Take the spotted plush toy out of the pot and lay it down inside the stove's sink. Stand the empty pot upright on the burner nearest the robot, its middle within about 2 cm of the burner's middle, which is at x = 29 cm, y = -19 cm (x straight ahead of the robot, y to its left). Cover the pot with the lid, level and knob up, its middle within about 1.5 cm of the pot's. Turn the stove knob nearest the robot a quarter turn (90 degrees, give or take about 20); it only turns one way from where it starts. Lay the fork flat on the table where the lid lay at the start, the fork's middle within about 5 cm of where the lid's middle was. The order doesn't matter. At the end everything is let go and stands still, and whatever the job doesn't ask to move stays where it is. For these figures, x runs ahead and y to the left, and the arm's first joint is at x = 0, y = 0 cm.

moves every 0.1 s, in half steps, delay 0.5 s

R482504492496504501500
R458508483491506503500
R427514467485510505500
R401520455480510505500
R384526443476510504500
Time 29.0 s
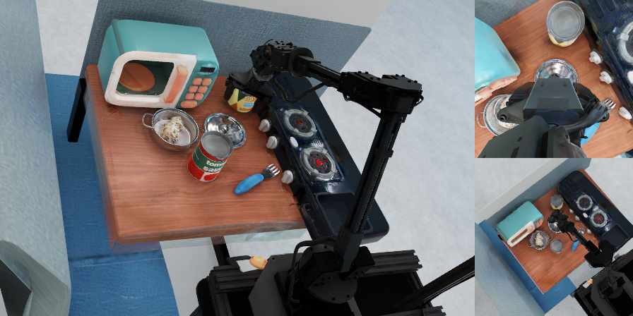C545 R570662435502598522402498519052

R377532442476512504500
R402542452482508504500
R428550466489502504500
R461544480494498502500
R481534490
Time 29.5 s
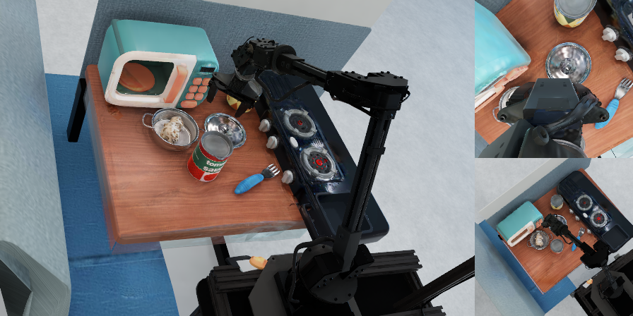C545 R557665428502600509406499533052

R492518496
R492506496
R491502499
R491502499
R492502496
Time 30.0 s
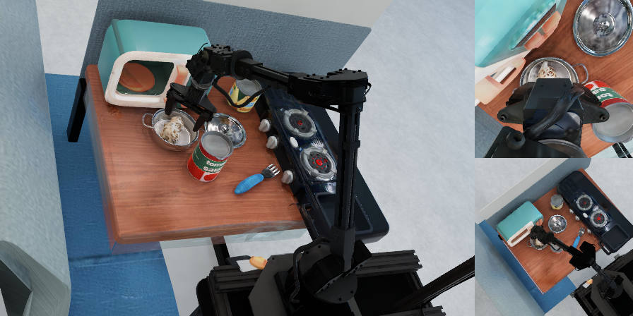C545 R543675422501600500408501538052

R492502496
R493502498
R495500498
hold
hold
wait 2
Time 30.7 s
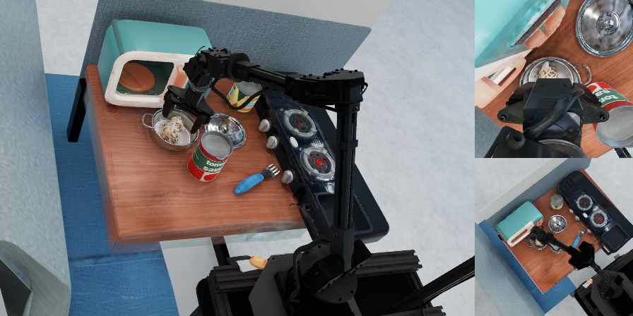C545 R543676421501600500407501538052

R499520498
R501540497
R503544497
R502540495497498497500
R501522496499498498460
R499510498500500500460
R502502499499500498462
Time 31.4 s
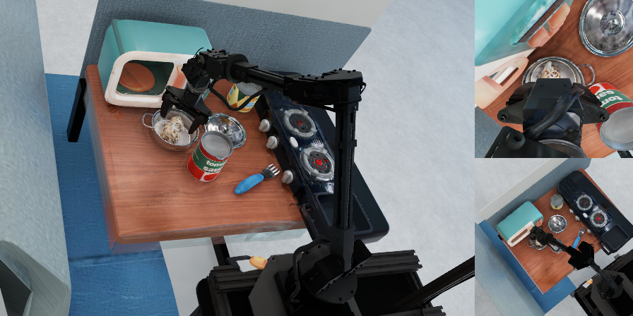C545 R542679422500600501407499538052

R502500499499500498467
R502500499499500498468
R502502499499500498468
hold
hold
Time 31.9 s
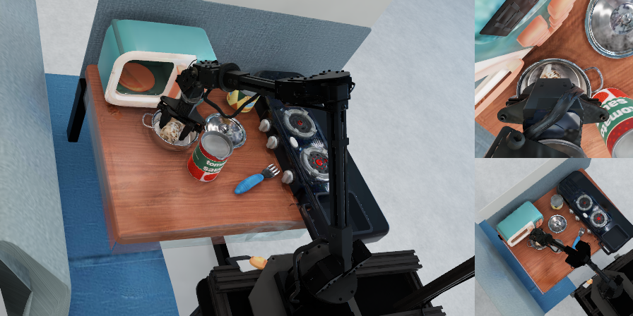C545 R542683421500600501407500537033

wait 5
R501478497
R506454498497500499490
R507420502500498500490
R503386509
R534382501503496503490
R564396490503490501490
R593420480503486501490
R613442479506484504490
R625466475506484504490
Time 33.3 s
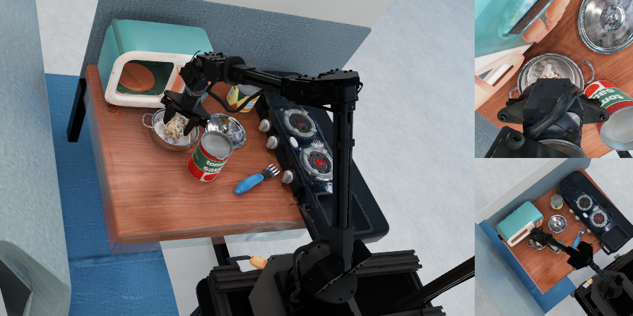C545 R543670419502600498407502536032

R627478474506484504490
R629492469505484502490
R629498469505486502490
R629506469503488503490
R629510469505488502490
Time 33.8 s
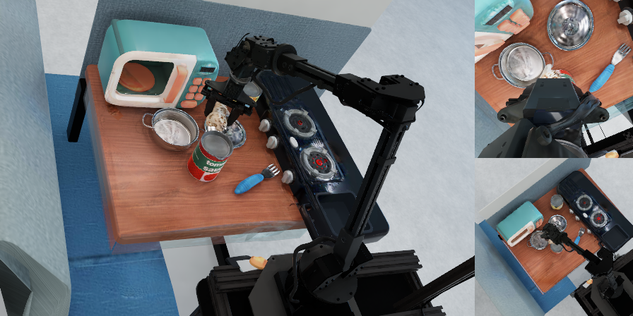C545 R562657413502600498402502518032

R632514466504488501490
R634514465504490499490
R633518463502492499490
R634522459500490500490
R633524461502490499490
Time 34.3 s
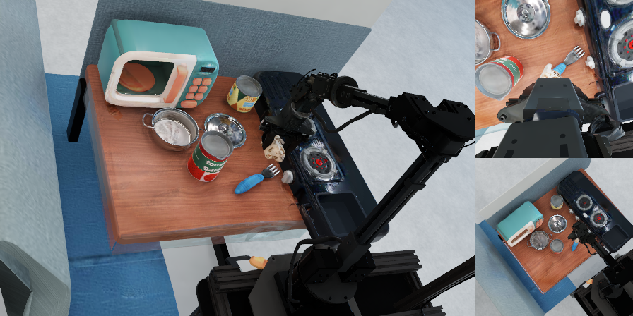C545 R594659403500600499400500491032

R631524464504494499490
R601534468500500500490
R573542474500504500490
R537538485
R511530490499504503490
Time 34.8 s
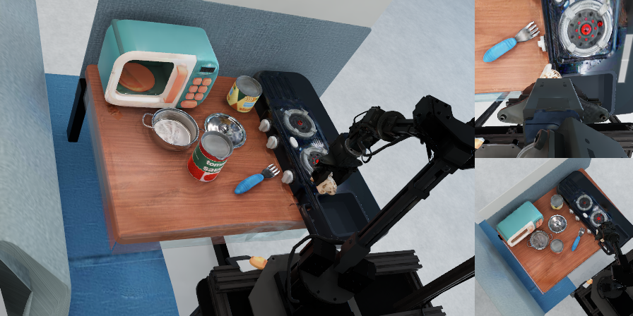C545 R621663396501600500404501471032

R502516495
R503506497
hold
R504498501
R504498501
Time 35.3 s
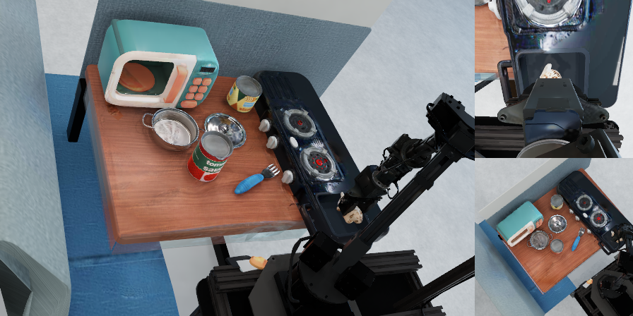C545 R635672390500600499405499468032

R504498501
hold
hold
hold
hold
R499510503
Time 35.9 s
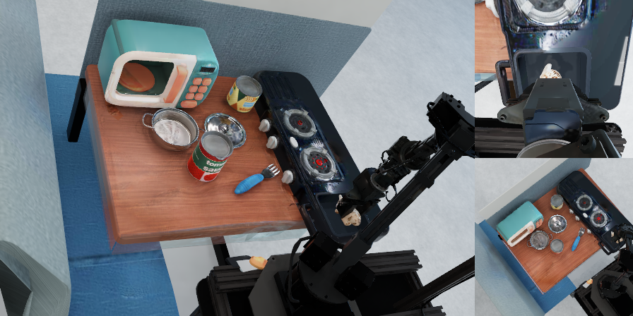C545 R635673390499600499405499469032

R496520501
R493528498
R491532499496498501490
R492530496
R492526496
R494516496499498503514
R494508496499498503514
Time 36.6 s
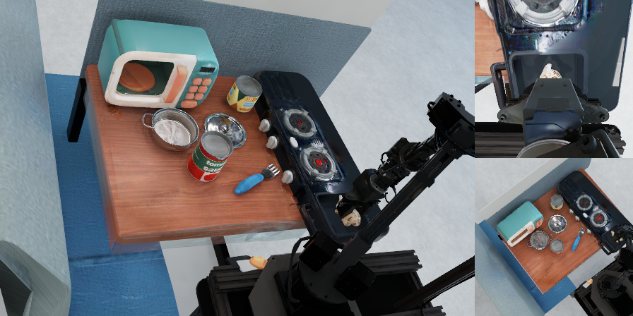C545 R636675391501600501405501470032

R497502497498500501511
R497502497
R497502497
R497502499
hold
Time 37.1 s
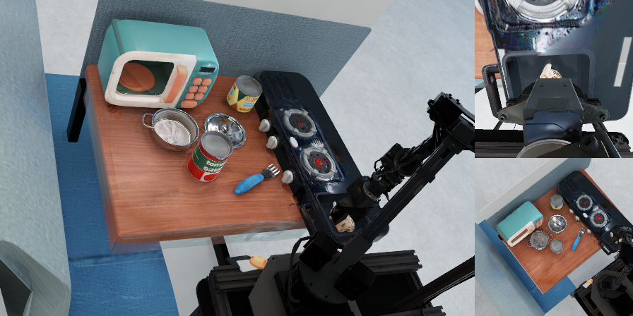C545 R635680390500600501405500469043

R497502499
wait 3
R502478499
R503454497
R497426503499498498488
R491406512502496495488
R452414515503486497493
R418426519503476497500
R387448523503466497500
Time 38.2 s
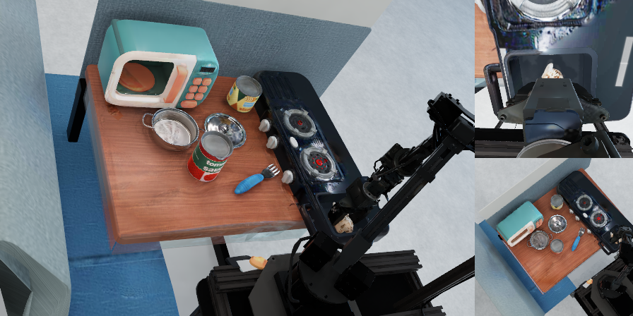C545 R635678390498600499405498469044

R374462528504462499500
R365472531502460499500
R363476534504460499500
R361486533502456499500
R360490529499456498500
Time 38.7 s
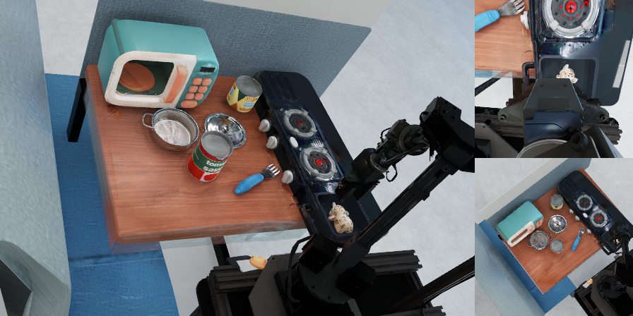C545 R619659393500600499410499457033

R359494522499458498500
R358500519497460499500
R361504520497460499500
R362510517497460499500
R364522517497462499500
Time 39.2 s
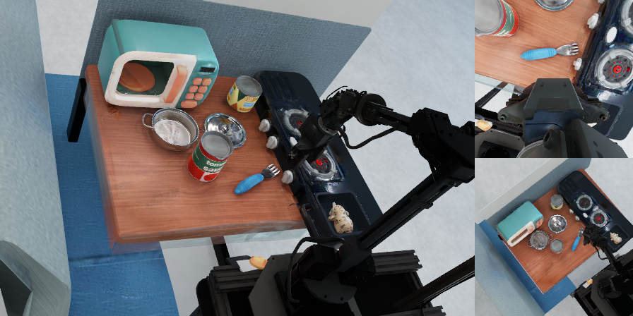C545 R591655400500600501423501436033

R367530515497464499500
R380552515499466498500
R392572513502470499500
R432582505499480498500
R466580499499490498500
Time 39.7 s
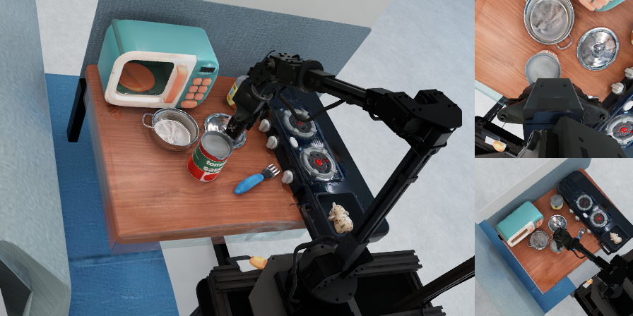C545 R555656408499600501448500414033

R489558500
R498536501
R501514502
R501504502
hold
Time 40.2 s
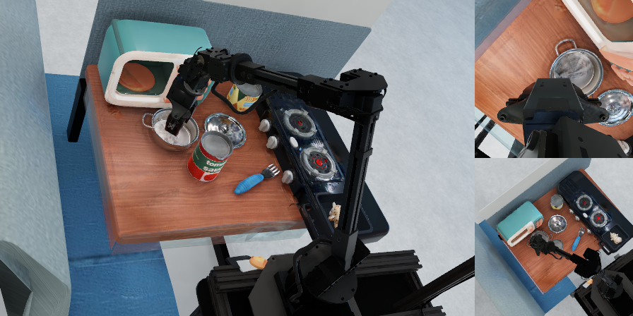C545 R538673410500600500462500408033

hold
hold
hold
hold
hold
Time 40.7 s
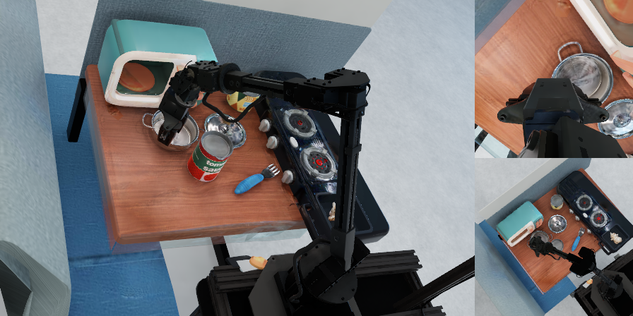C545 R538676411500600500462500407033

R501520497497500499500
R501538497
R502542495
R504538494497502499500
R501520497497502499467
R501510497497502499467
R501504497498500501481
R501502497498500501491
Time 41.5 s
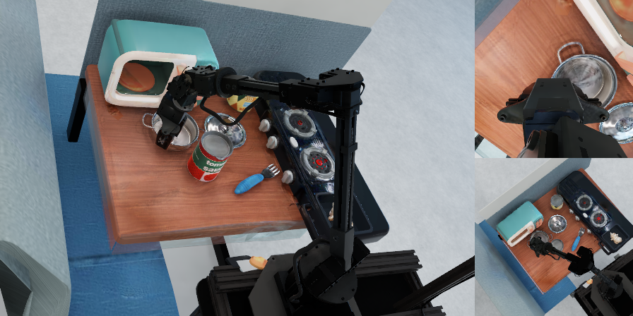C545 R538681411500600500462500407033

R501502497499502498491
R501500497500502500491
R501502497
hold
hold
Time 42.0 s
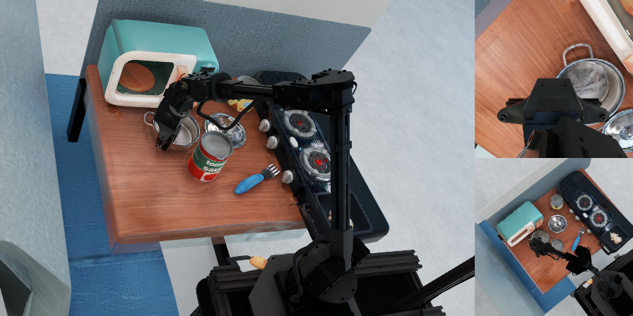C545 R537683411500600501463501407009

hold
R501480491499496498491
R501458485497492497491
R495416493500492500491
R488382502506494504491
R493368511508500506491
R502374512506502504492
R541404513505510502492
R577432513506516500492
R610458516506524500492
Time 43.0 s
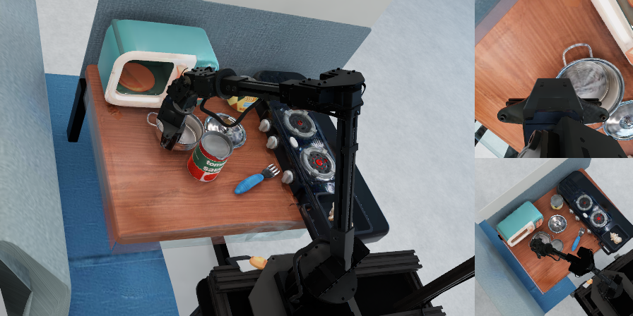C545 R539673408503600497465498406009

R631476523508530499492
R640486524510532499492
R641490526510532499492
R642494522509534497492
R643496521509534497492
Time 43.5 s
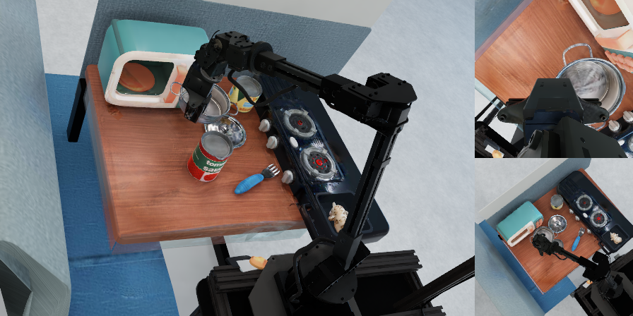C545 R549654407503600498459500409009

R645496519508534497492
R646498518509534497492
R643506515508534497492
R640516512506534498492
R605532507503526497492
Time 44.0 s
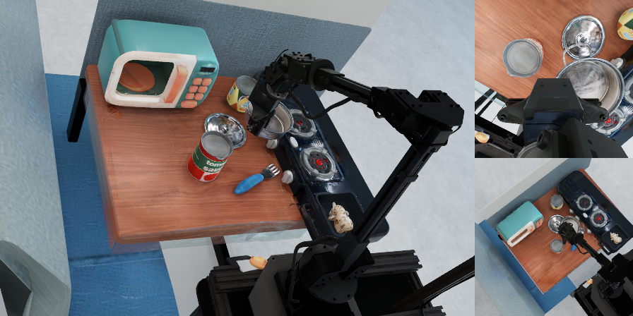C545 R583655411506600502437505422009

R571542502504518499492
R536536500502508499492
R515526499
R507512502
R505500502
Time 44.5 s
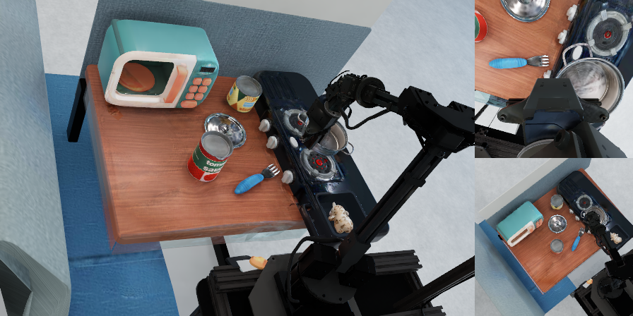C545 R611660414508599506422510438009

R506496504
R506496504
R504494505
R506494504
R503496503
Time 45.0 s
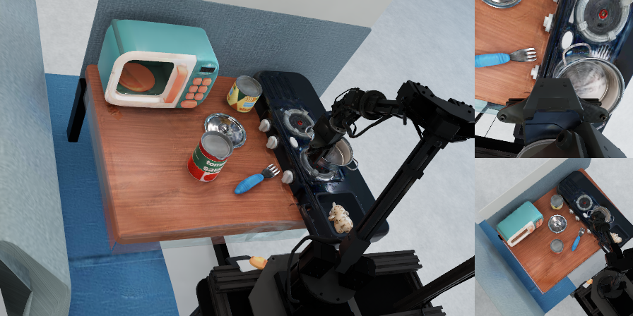C545 R613665414508600505421509439009

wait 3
R500512500
R496526501
R496530499
R494532496
R495520498498500501520
R495508498498500501520
R496502499498500501515
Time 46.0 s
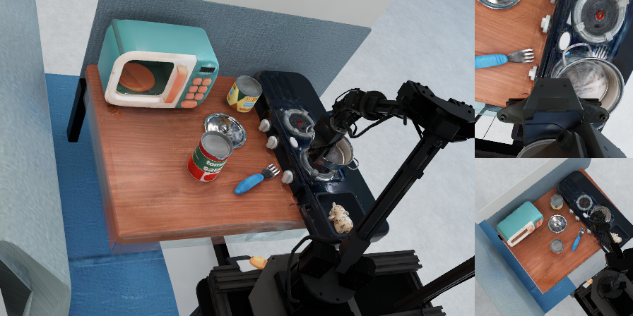C545 R614666415509599507421511439009

R495502498
R497502499
R497502497
R497502497
hold
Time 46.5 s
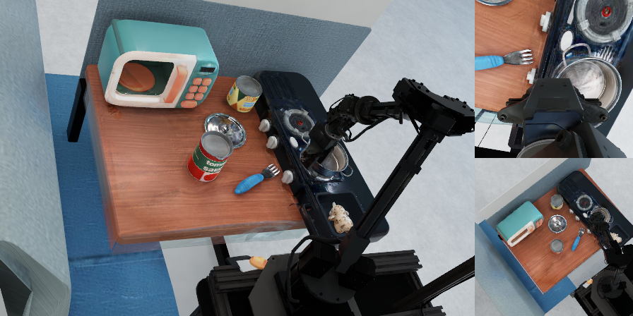C545 R614670415509599506421511440027

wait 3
R501476502
R500452506502498499500
R492440507503502501500
R484430514505506502500
R456458524501512504500
R427484534500518506500
R400514540498518507500
R385532545496518508500
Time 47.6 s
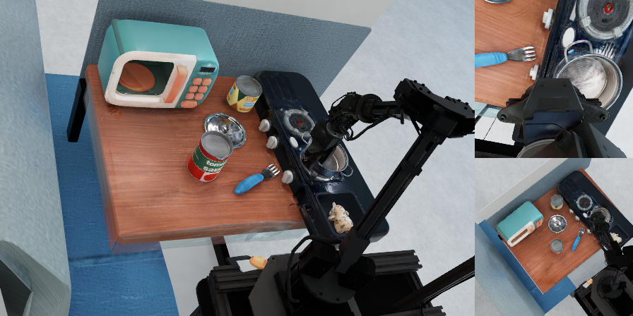C545 R614664414509600503420509441028

R380546545494516506500
R381550542494518506500
R386556538492518507500
R391560534492516507500
R420560526495510504500
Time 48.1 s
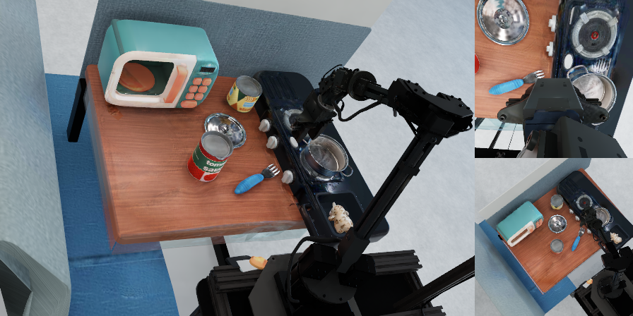C545 R596662425505600504408506461028

R444560516499504503500
R471544508
R487532500
R494514502
R496502501
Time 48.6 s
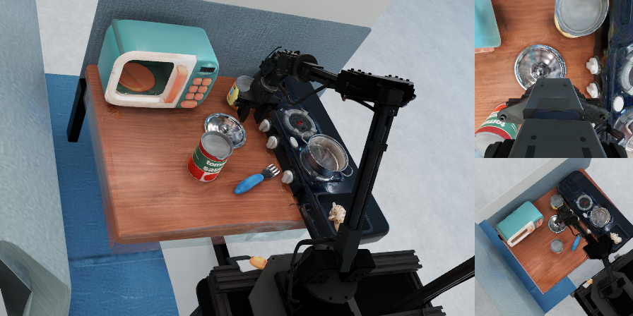C545 R574674434501600501403501477028

R494500502
R494500502
R494498502
R494498502
R496498501
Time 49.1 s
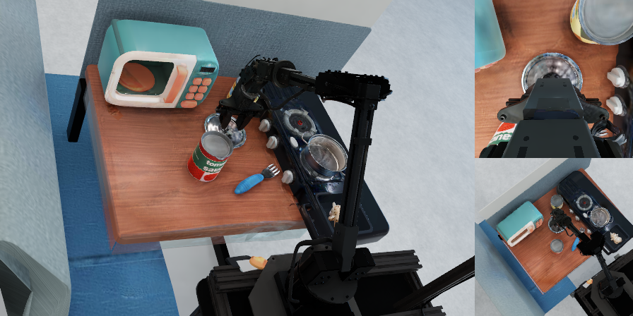C545 R572680434501600500403501477028

hold
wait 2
R500512500
R504526499
R505530496
R502526495
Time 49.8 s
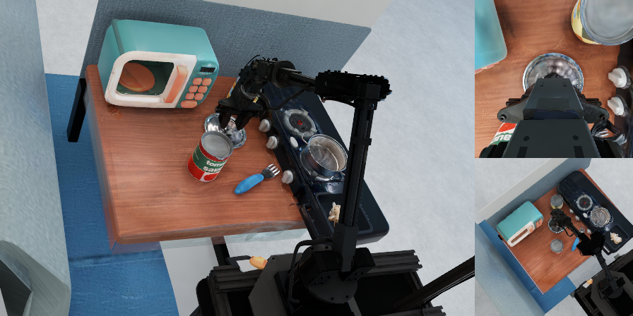C545 R571680434500600500403500477028

R503514497497500499472
R503508497497500499472
R501504497497500499486
R503504497497500499488
R503506497497500499488
R503506497497500499488
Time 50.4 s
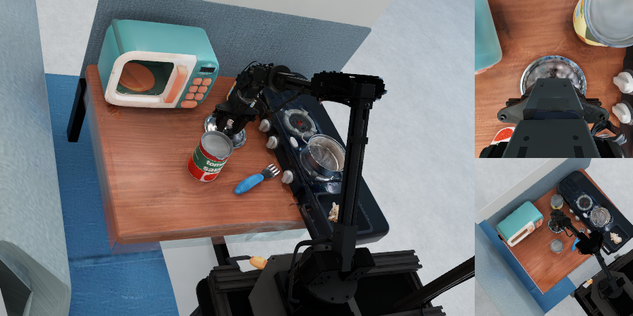C545 R571685435500600501403500478015

R503504497
R501504497
hold
R501504497
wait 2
R506480494
R511460490495502498490
R537428491497510499490
R561406491503518501490
R585398489507526502490
R610404486507532502490
R620414481506534500490
R624420479506536500490
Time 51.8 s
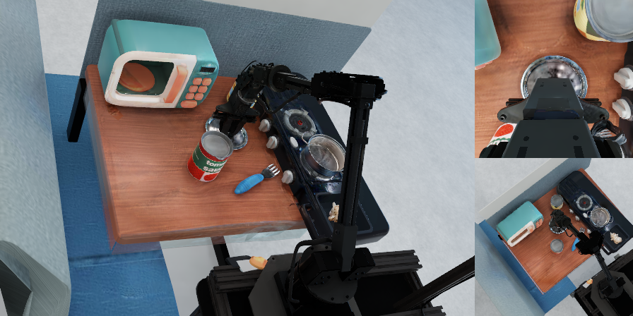C545 R572682432501600496402500478012

R625426477506536500490
R627430474506538500490
R622450474504536501490
R614468474504532501490
R581504482504524501490
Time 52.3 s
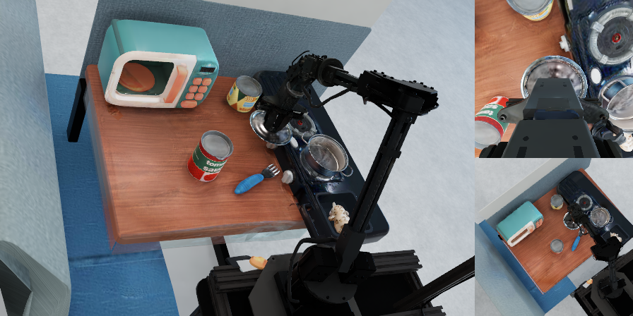C545 R598662427500600497400501504012

R552530490506516500490
R524530496504506499490
R509522497
R503508501
hold
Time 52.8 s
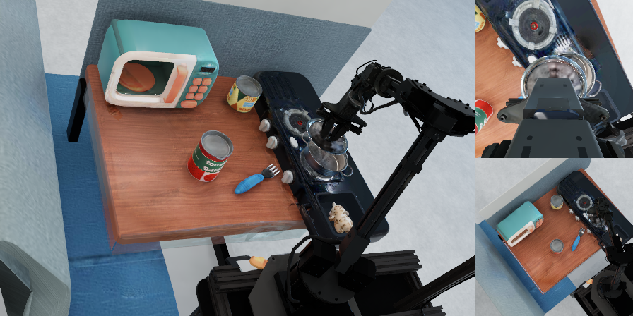C545 R621657421500600499404500528012

R503494501
R503492501
R503492501
R502494499
R500496500
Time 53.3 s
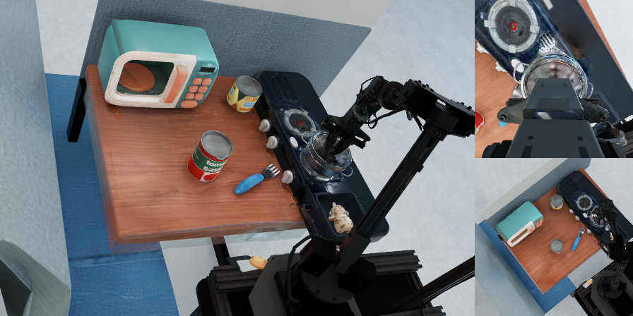C545 R622661421500600498404500530012

R501496502
R501496502
R503496501
hold
hold
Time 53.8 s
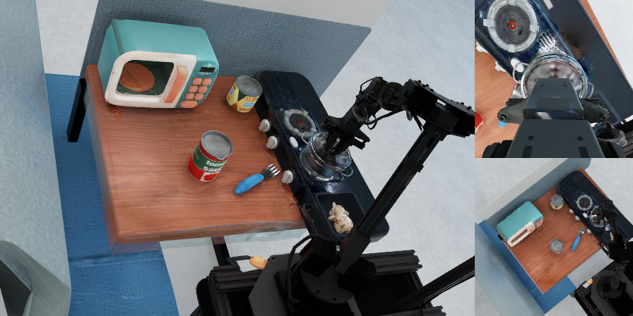C545 R622662421500600498404500529012

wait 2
R503508501
R503516503
R501522502
R500520500
R499516498498500501514
R499510498498500501514
R499506498498500501511
R499506498
R499506498
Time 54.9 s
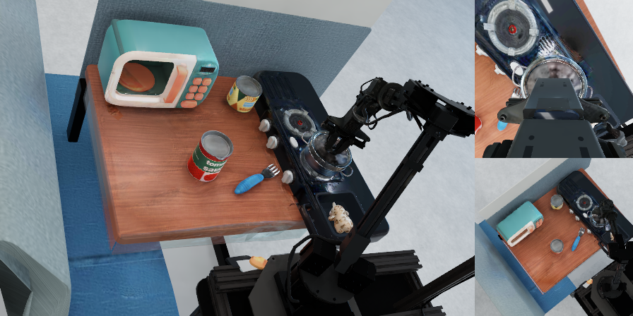C545 R623663422501600501404500529012

R499506498
R497504499
hold
hold
hold
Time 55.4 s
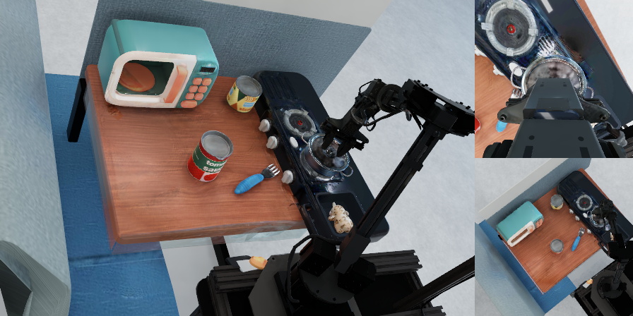C545 R623664421501600500404500529025

hold
R498476501500500500513
R499452503500502500514
R474454488498508501508
R450458479501514497500
R420484467501524497500
R398504458504530499500
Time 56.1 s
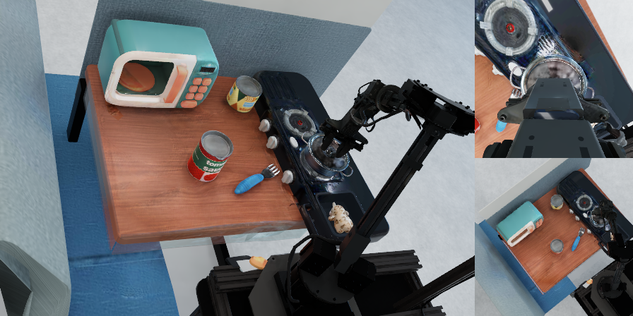C545 R623663421500600499404500529034

R388522455504530499500
R385530452502530499500
R390548452500526500500
R398562453499522498500
R428566466497510499500
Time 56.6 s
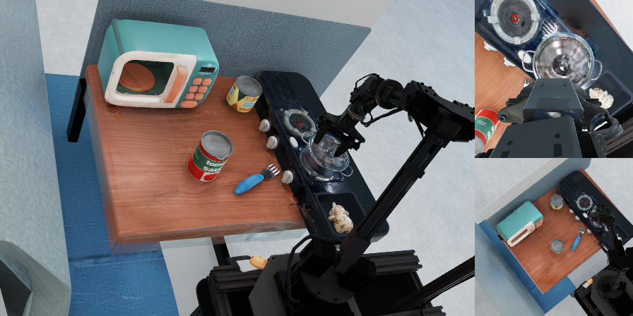C545 R609660413500600499416500554038

R456566477496500499500
R479550488
R492532490
R496516495
R499506496
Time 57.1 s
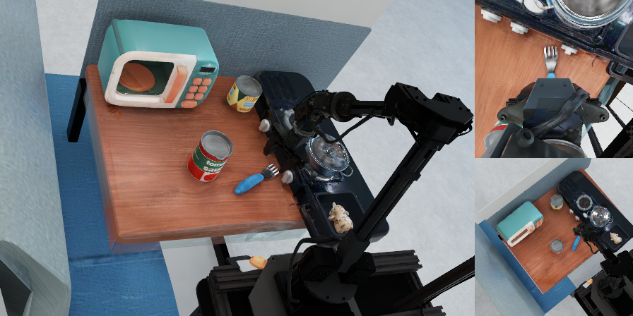C545 R588673405500600502432499573038

hold
hold
hold
R498514501
R497530499
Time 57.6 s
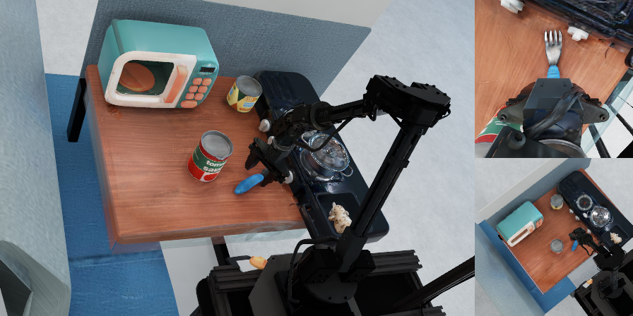C545 R586679403501600500432500573038

R499532496
R499528496498498501500
R497516497498498501462
R499506496498500501462
R498500501500500500476
R498500501500500500479
R500500500498498501479
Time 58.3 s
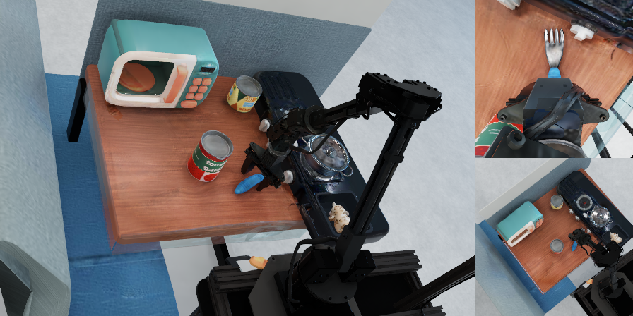C545 R586684403500600501432500573038

R498500501500498500479
hold
hold
hold
hold
R501476497
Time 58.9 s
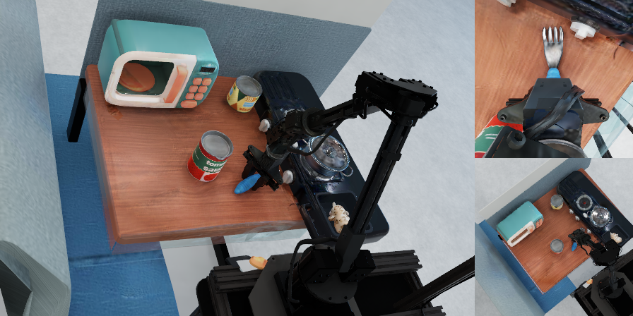C545 R586685403500600500432500573021

R505454496497500499490
R506418511
R505388532506502500490
R502410559509504501490
R499442575506502500490
R471482591
R444506600499500498490
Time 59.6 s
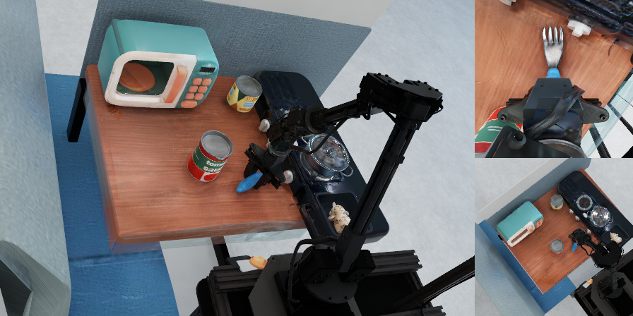C545 R586679401501600495431505573021

R428530579
R419544554
R442564529499496498490
R467576516502496499490
R489560506
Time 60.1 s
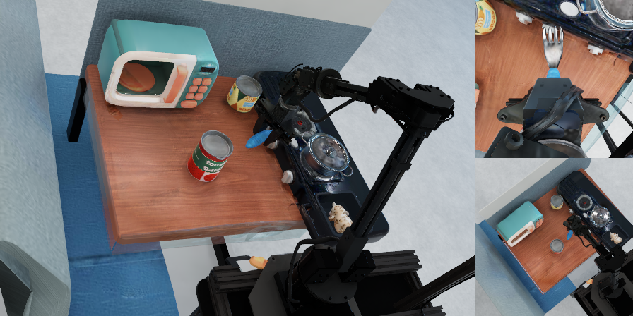C545 R581665422500600501433500574021

R499536503
R501516504
R499504504
R499498504
R500496506
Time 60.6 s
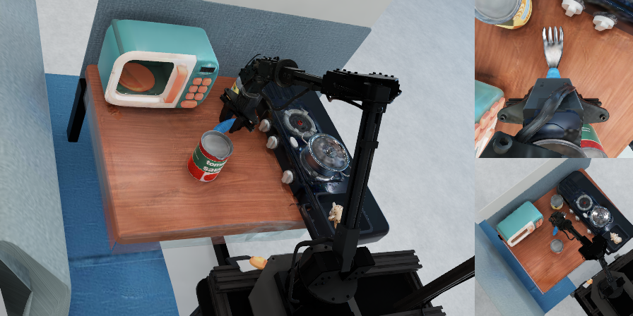C545 R569679429501600499431501573021

R500496506
R500496506
R501498504
hold
hold
hold
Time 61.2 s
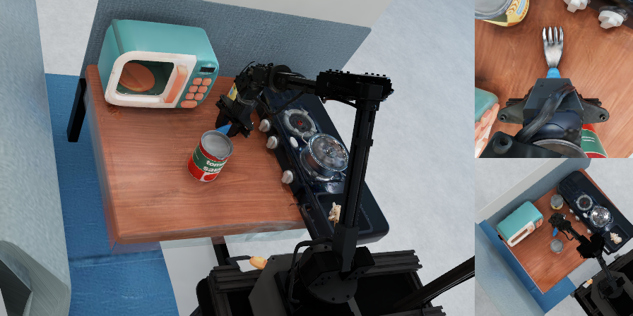C545 R569681429501600499432501573021

R501508502
R500520500
R500522500
R501524496
R499514498498500501517
R501506497498500501517
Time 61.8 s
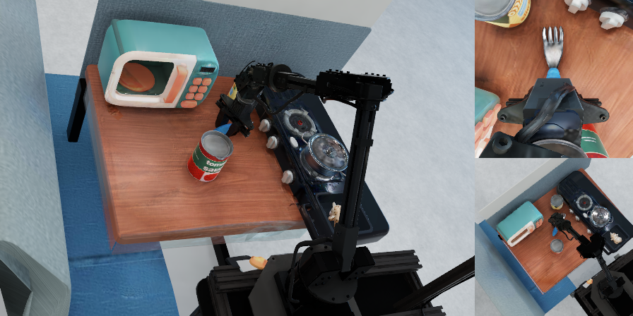C545 R569681430501600500432500573021

R499502498498500501514
hold
hold
R501502496
hold
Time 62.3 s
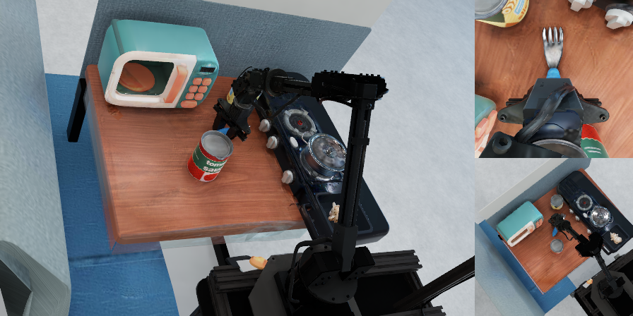C545 R569685430501600500432500573035

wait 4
R504476499
R508452497497502499500
R533434490488510489500
R555422487480518480500
R580448474469526466500
R602472464459532457500
R606494458455530452500
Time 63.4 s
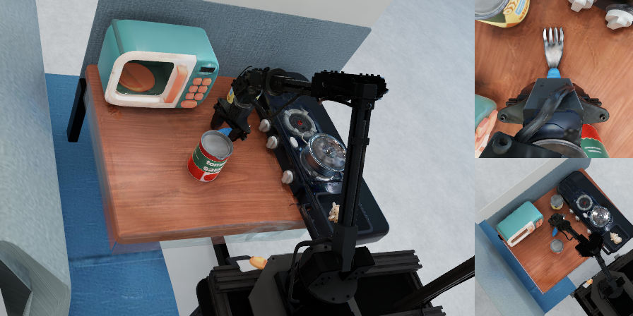C545 R570681428502600496432504573037

R606506458457528452500
R586522457468520463500
R569532456478512474500
R542528468490506489500
R523526481
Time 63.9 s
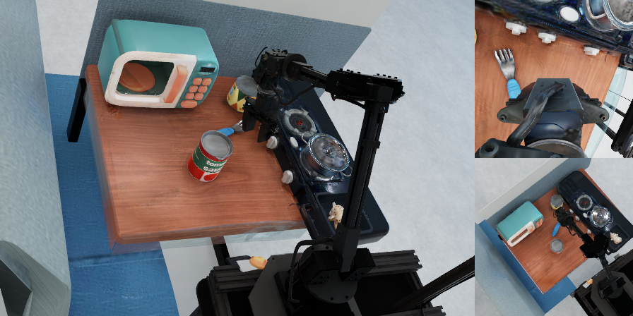C545 R587670421528590466454544577037

R513514493
R508506497
R506502498
R504502499
R504502499
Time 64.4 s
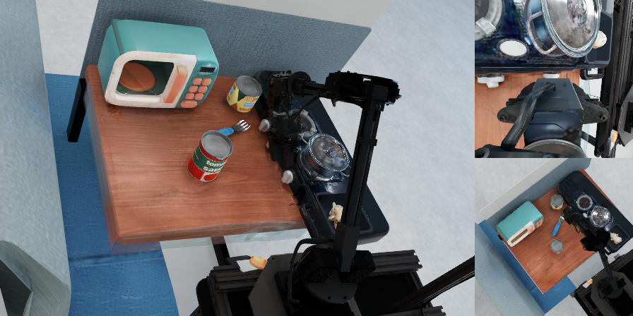C545 R601676413541576449471563572037

R504502499
hold
hold
hold
hold
hold
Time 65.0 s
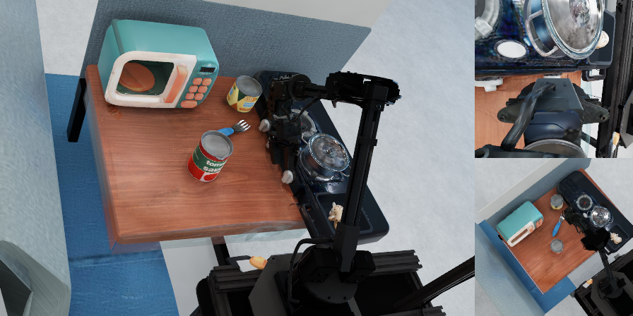C545 R602676412541576449472564572037

R504510492
R508520487
R511520483
R512520485
R507512489500500500494
R503504497500500500494
R500500500500500500488
R500498500500500500488
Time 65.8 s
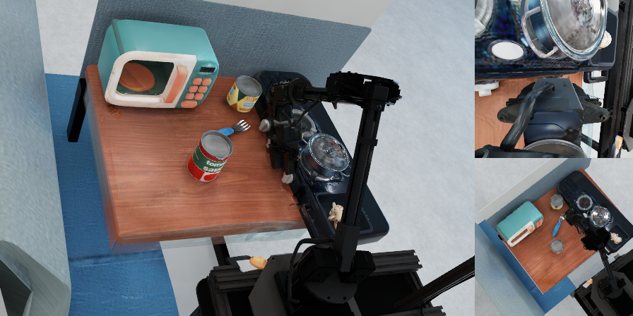C545 R603679410541576449472563572037

R500496500500500500488
R501498497499500498488
R500498500499500498494
R502498499500500500494
R502498499500500500494
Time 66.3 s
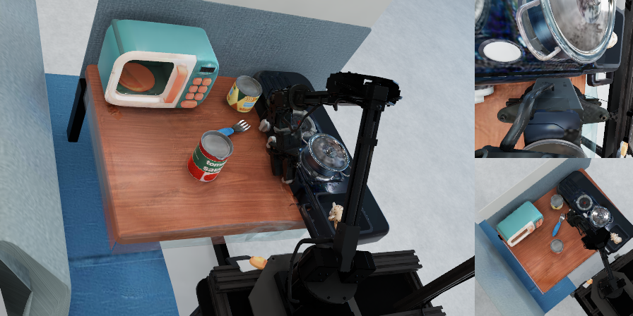C545 R604682410541577451471562573028

R500498500500500500504
hold
hold
R498500501513502506500
R495498504526502512500
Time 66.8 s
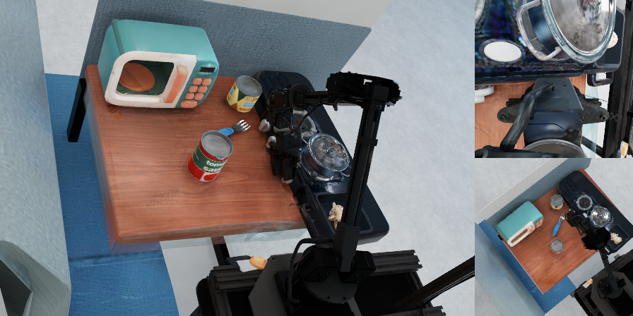C545 R604682410541577451471562573028

R496498499538504518500
R498496501550502521500
R498494501552502522500
R499492503552502522500
R500492500552502522500
R501492502552502522500
R501494502550502521500
R503494501550502521500
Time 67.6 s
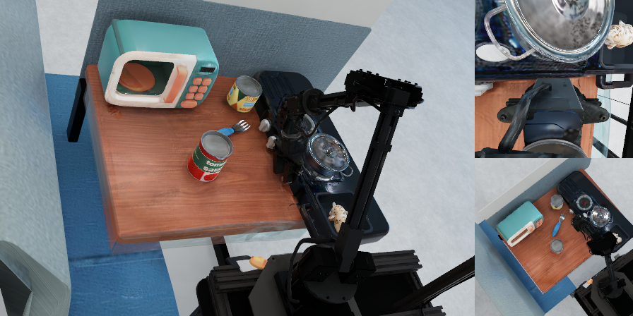C545 R604682410529593480465530589028

R502494499552500522500
R502494499554502521500
R503500497552502522500
R504504494550500521500
R504504494543502519500
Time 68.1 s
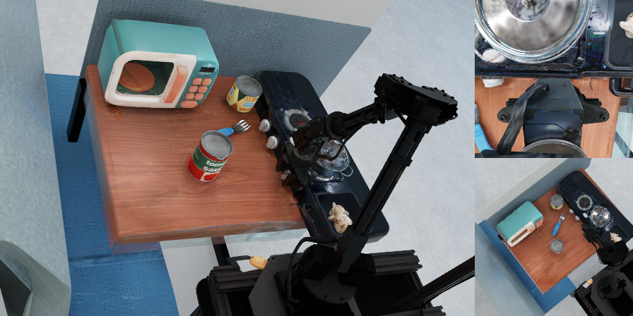C545 R604682410508595529464476590028

R506504494536504517500
R504506494518502508500
R505506496
hold
hold
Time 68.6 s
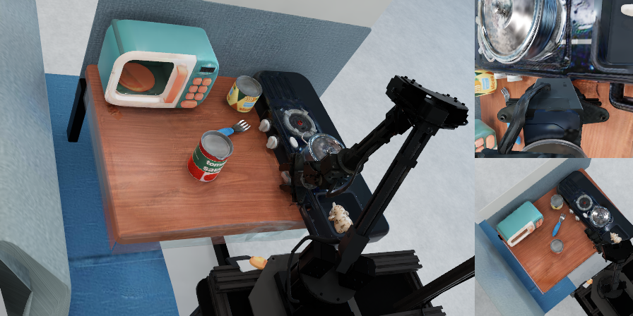C545 R604682410493573568472433569028

R497500499502498499514
R497500499502500499509
R498500501500500500505
hold
hold
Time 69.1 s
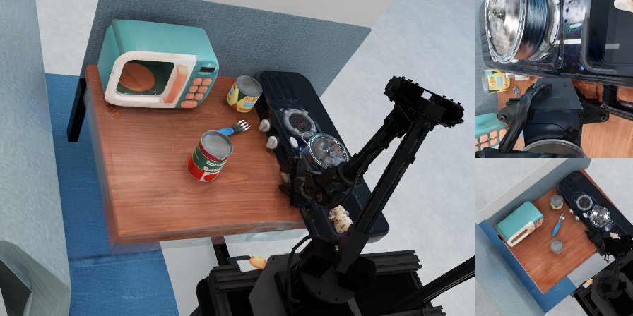C545 R604682410491569572474429565028

hold
R502486487
R503472473498502501500
R488452455498502501515
R476434449503504501515
R473438461504500501508
R476452475
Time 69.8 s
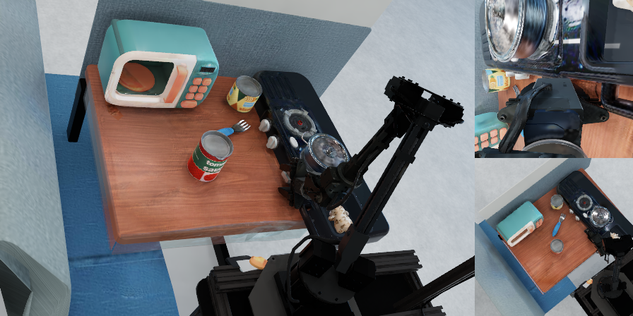C545 R603681407490569572474429565037

R486472490
R491486499
R498496501
hold
hold
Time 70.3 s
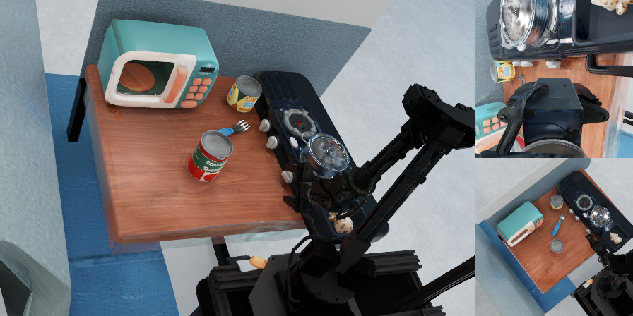C545 R600669397491569572475429566051

hold
hold
hold
hold
hold
hold
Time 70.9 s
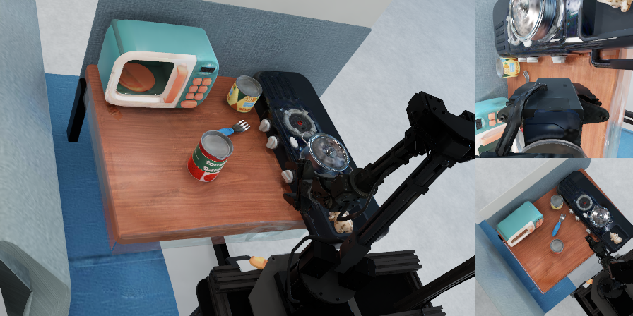C545 R599668397491569572475428565051

hold
hold
hold
hold
hold
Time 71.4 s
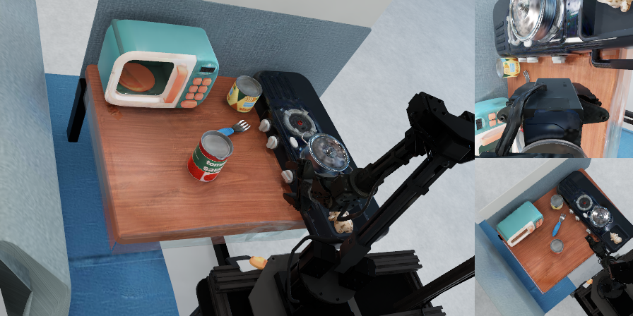C545 R599668397491569572475428565051

done
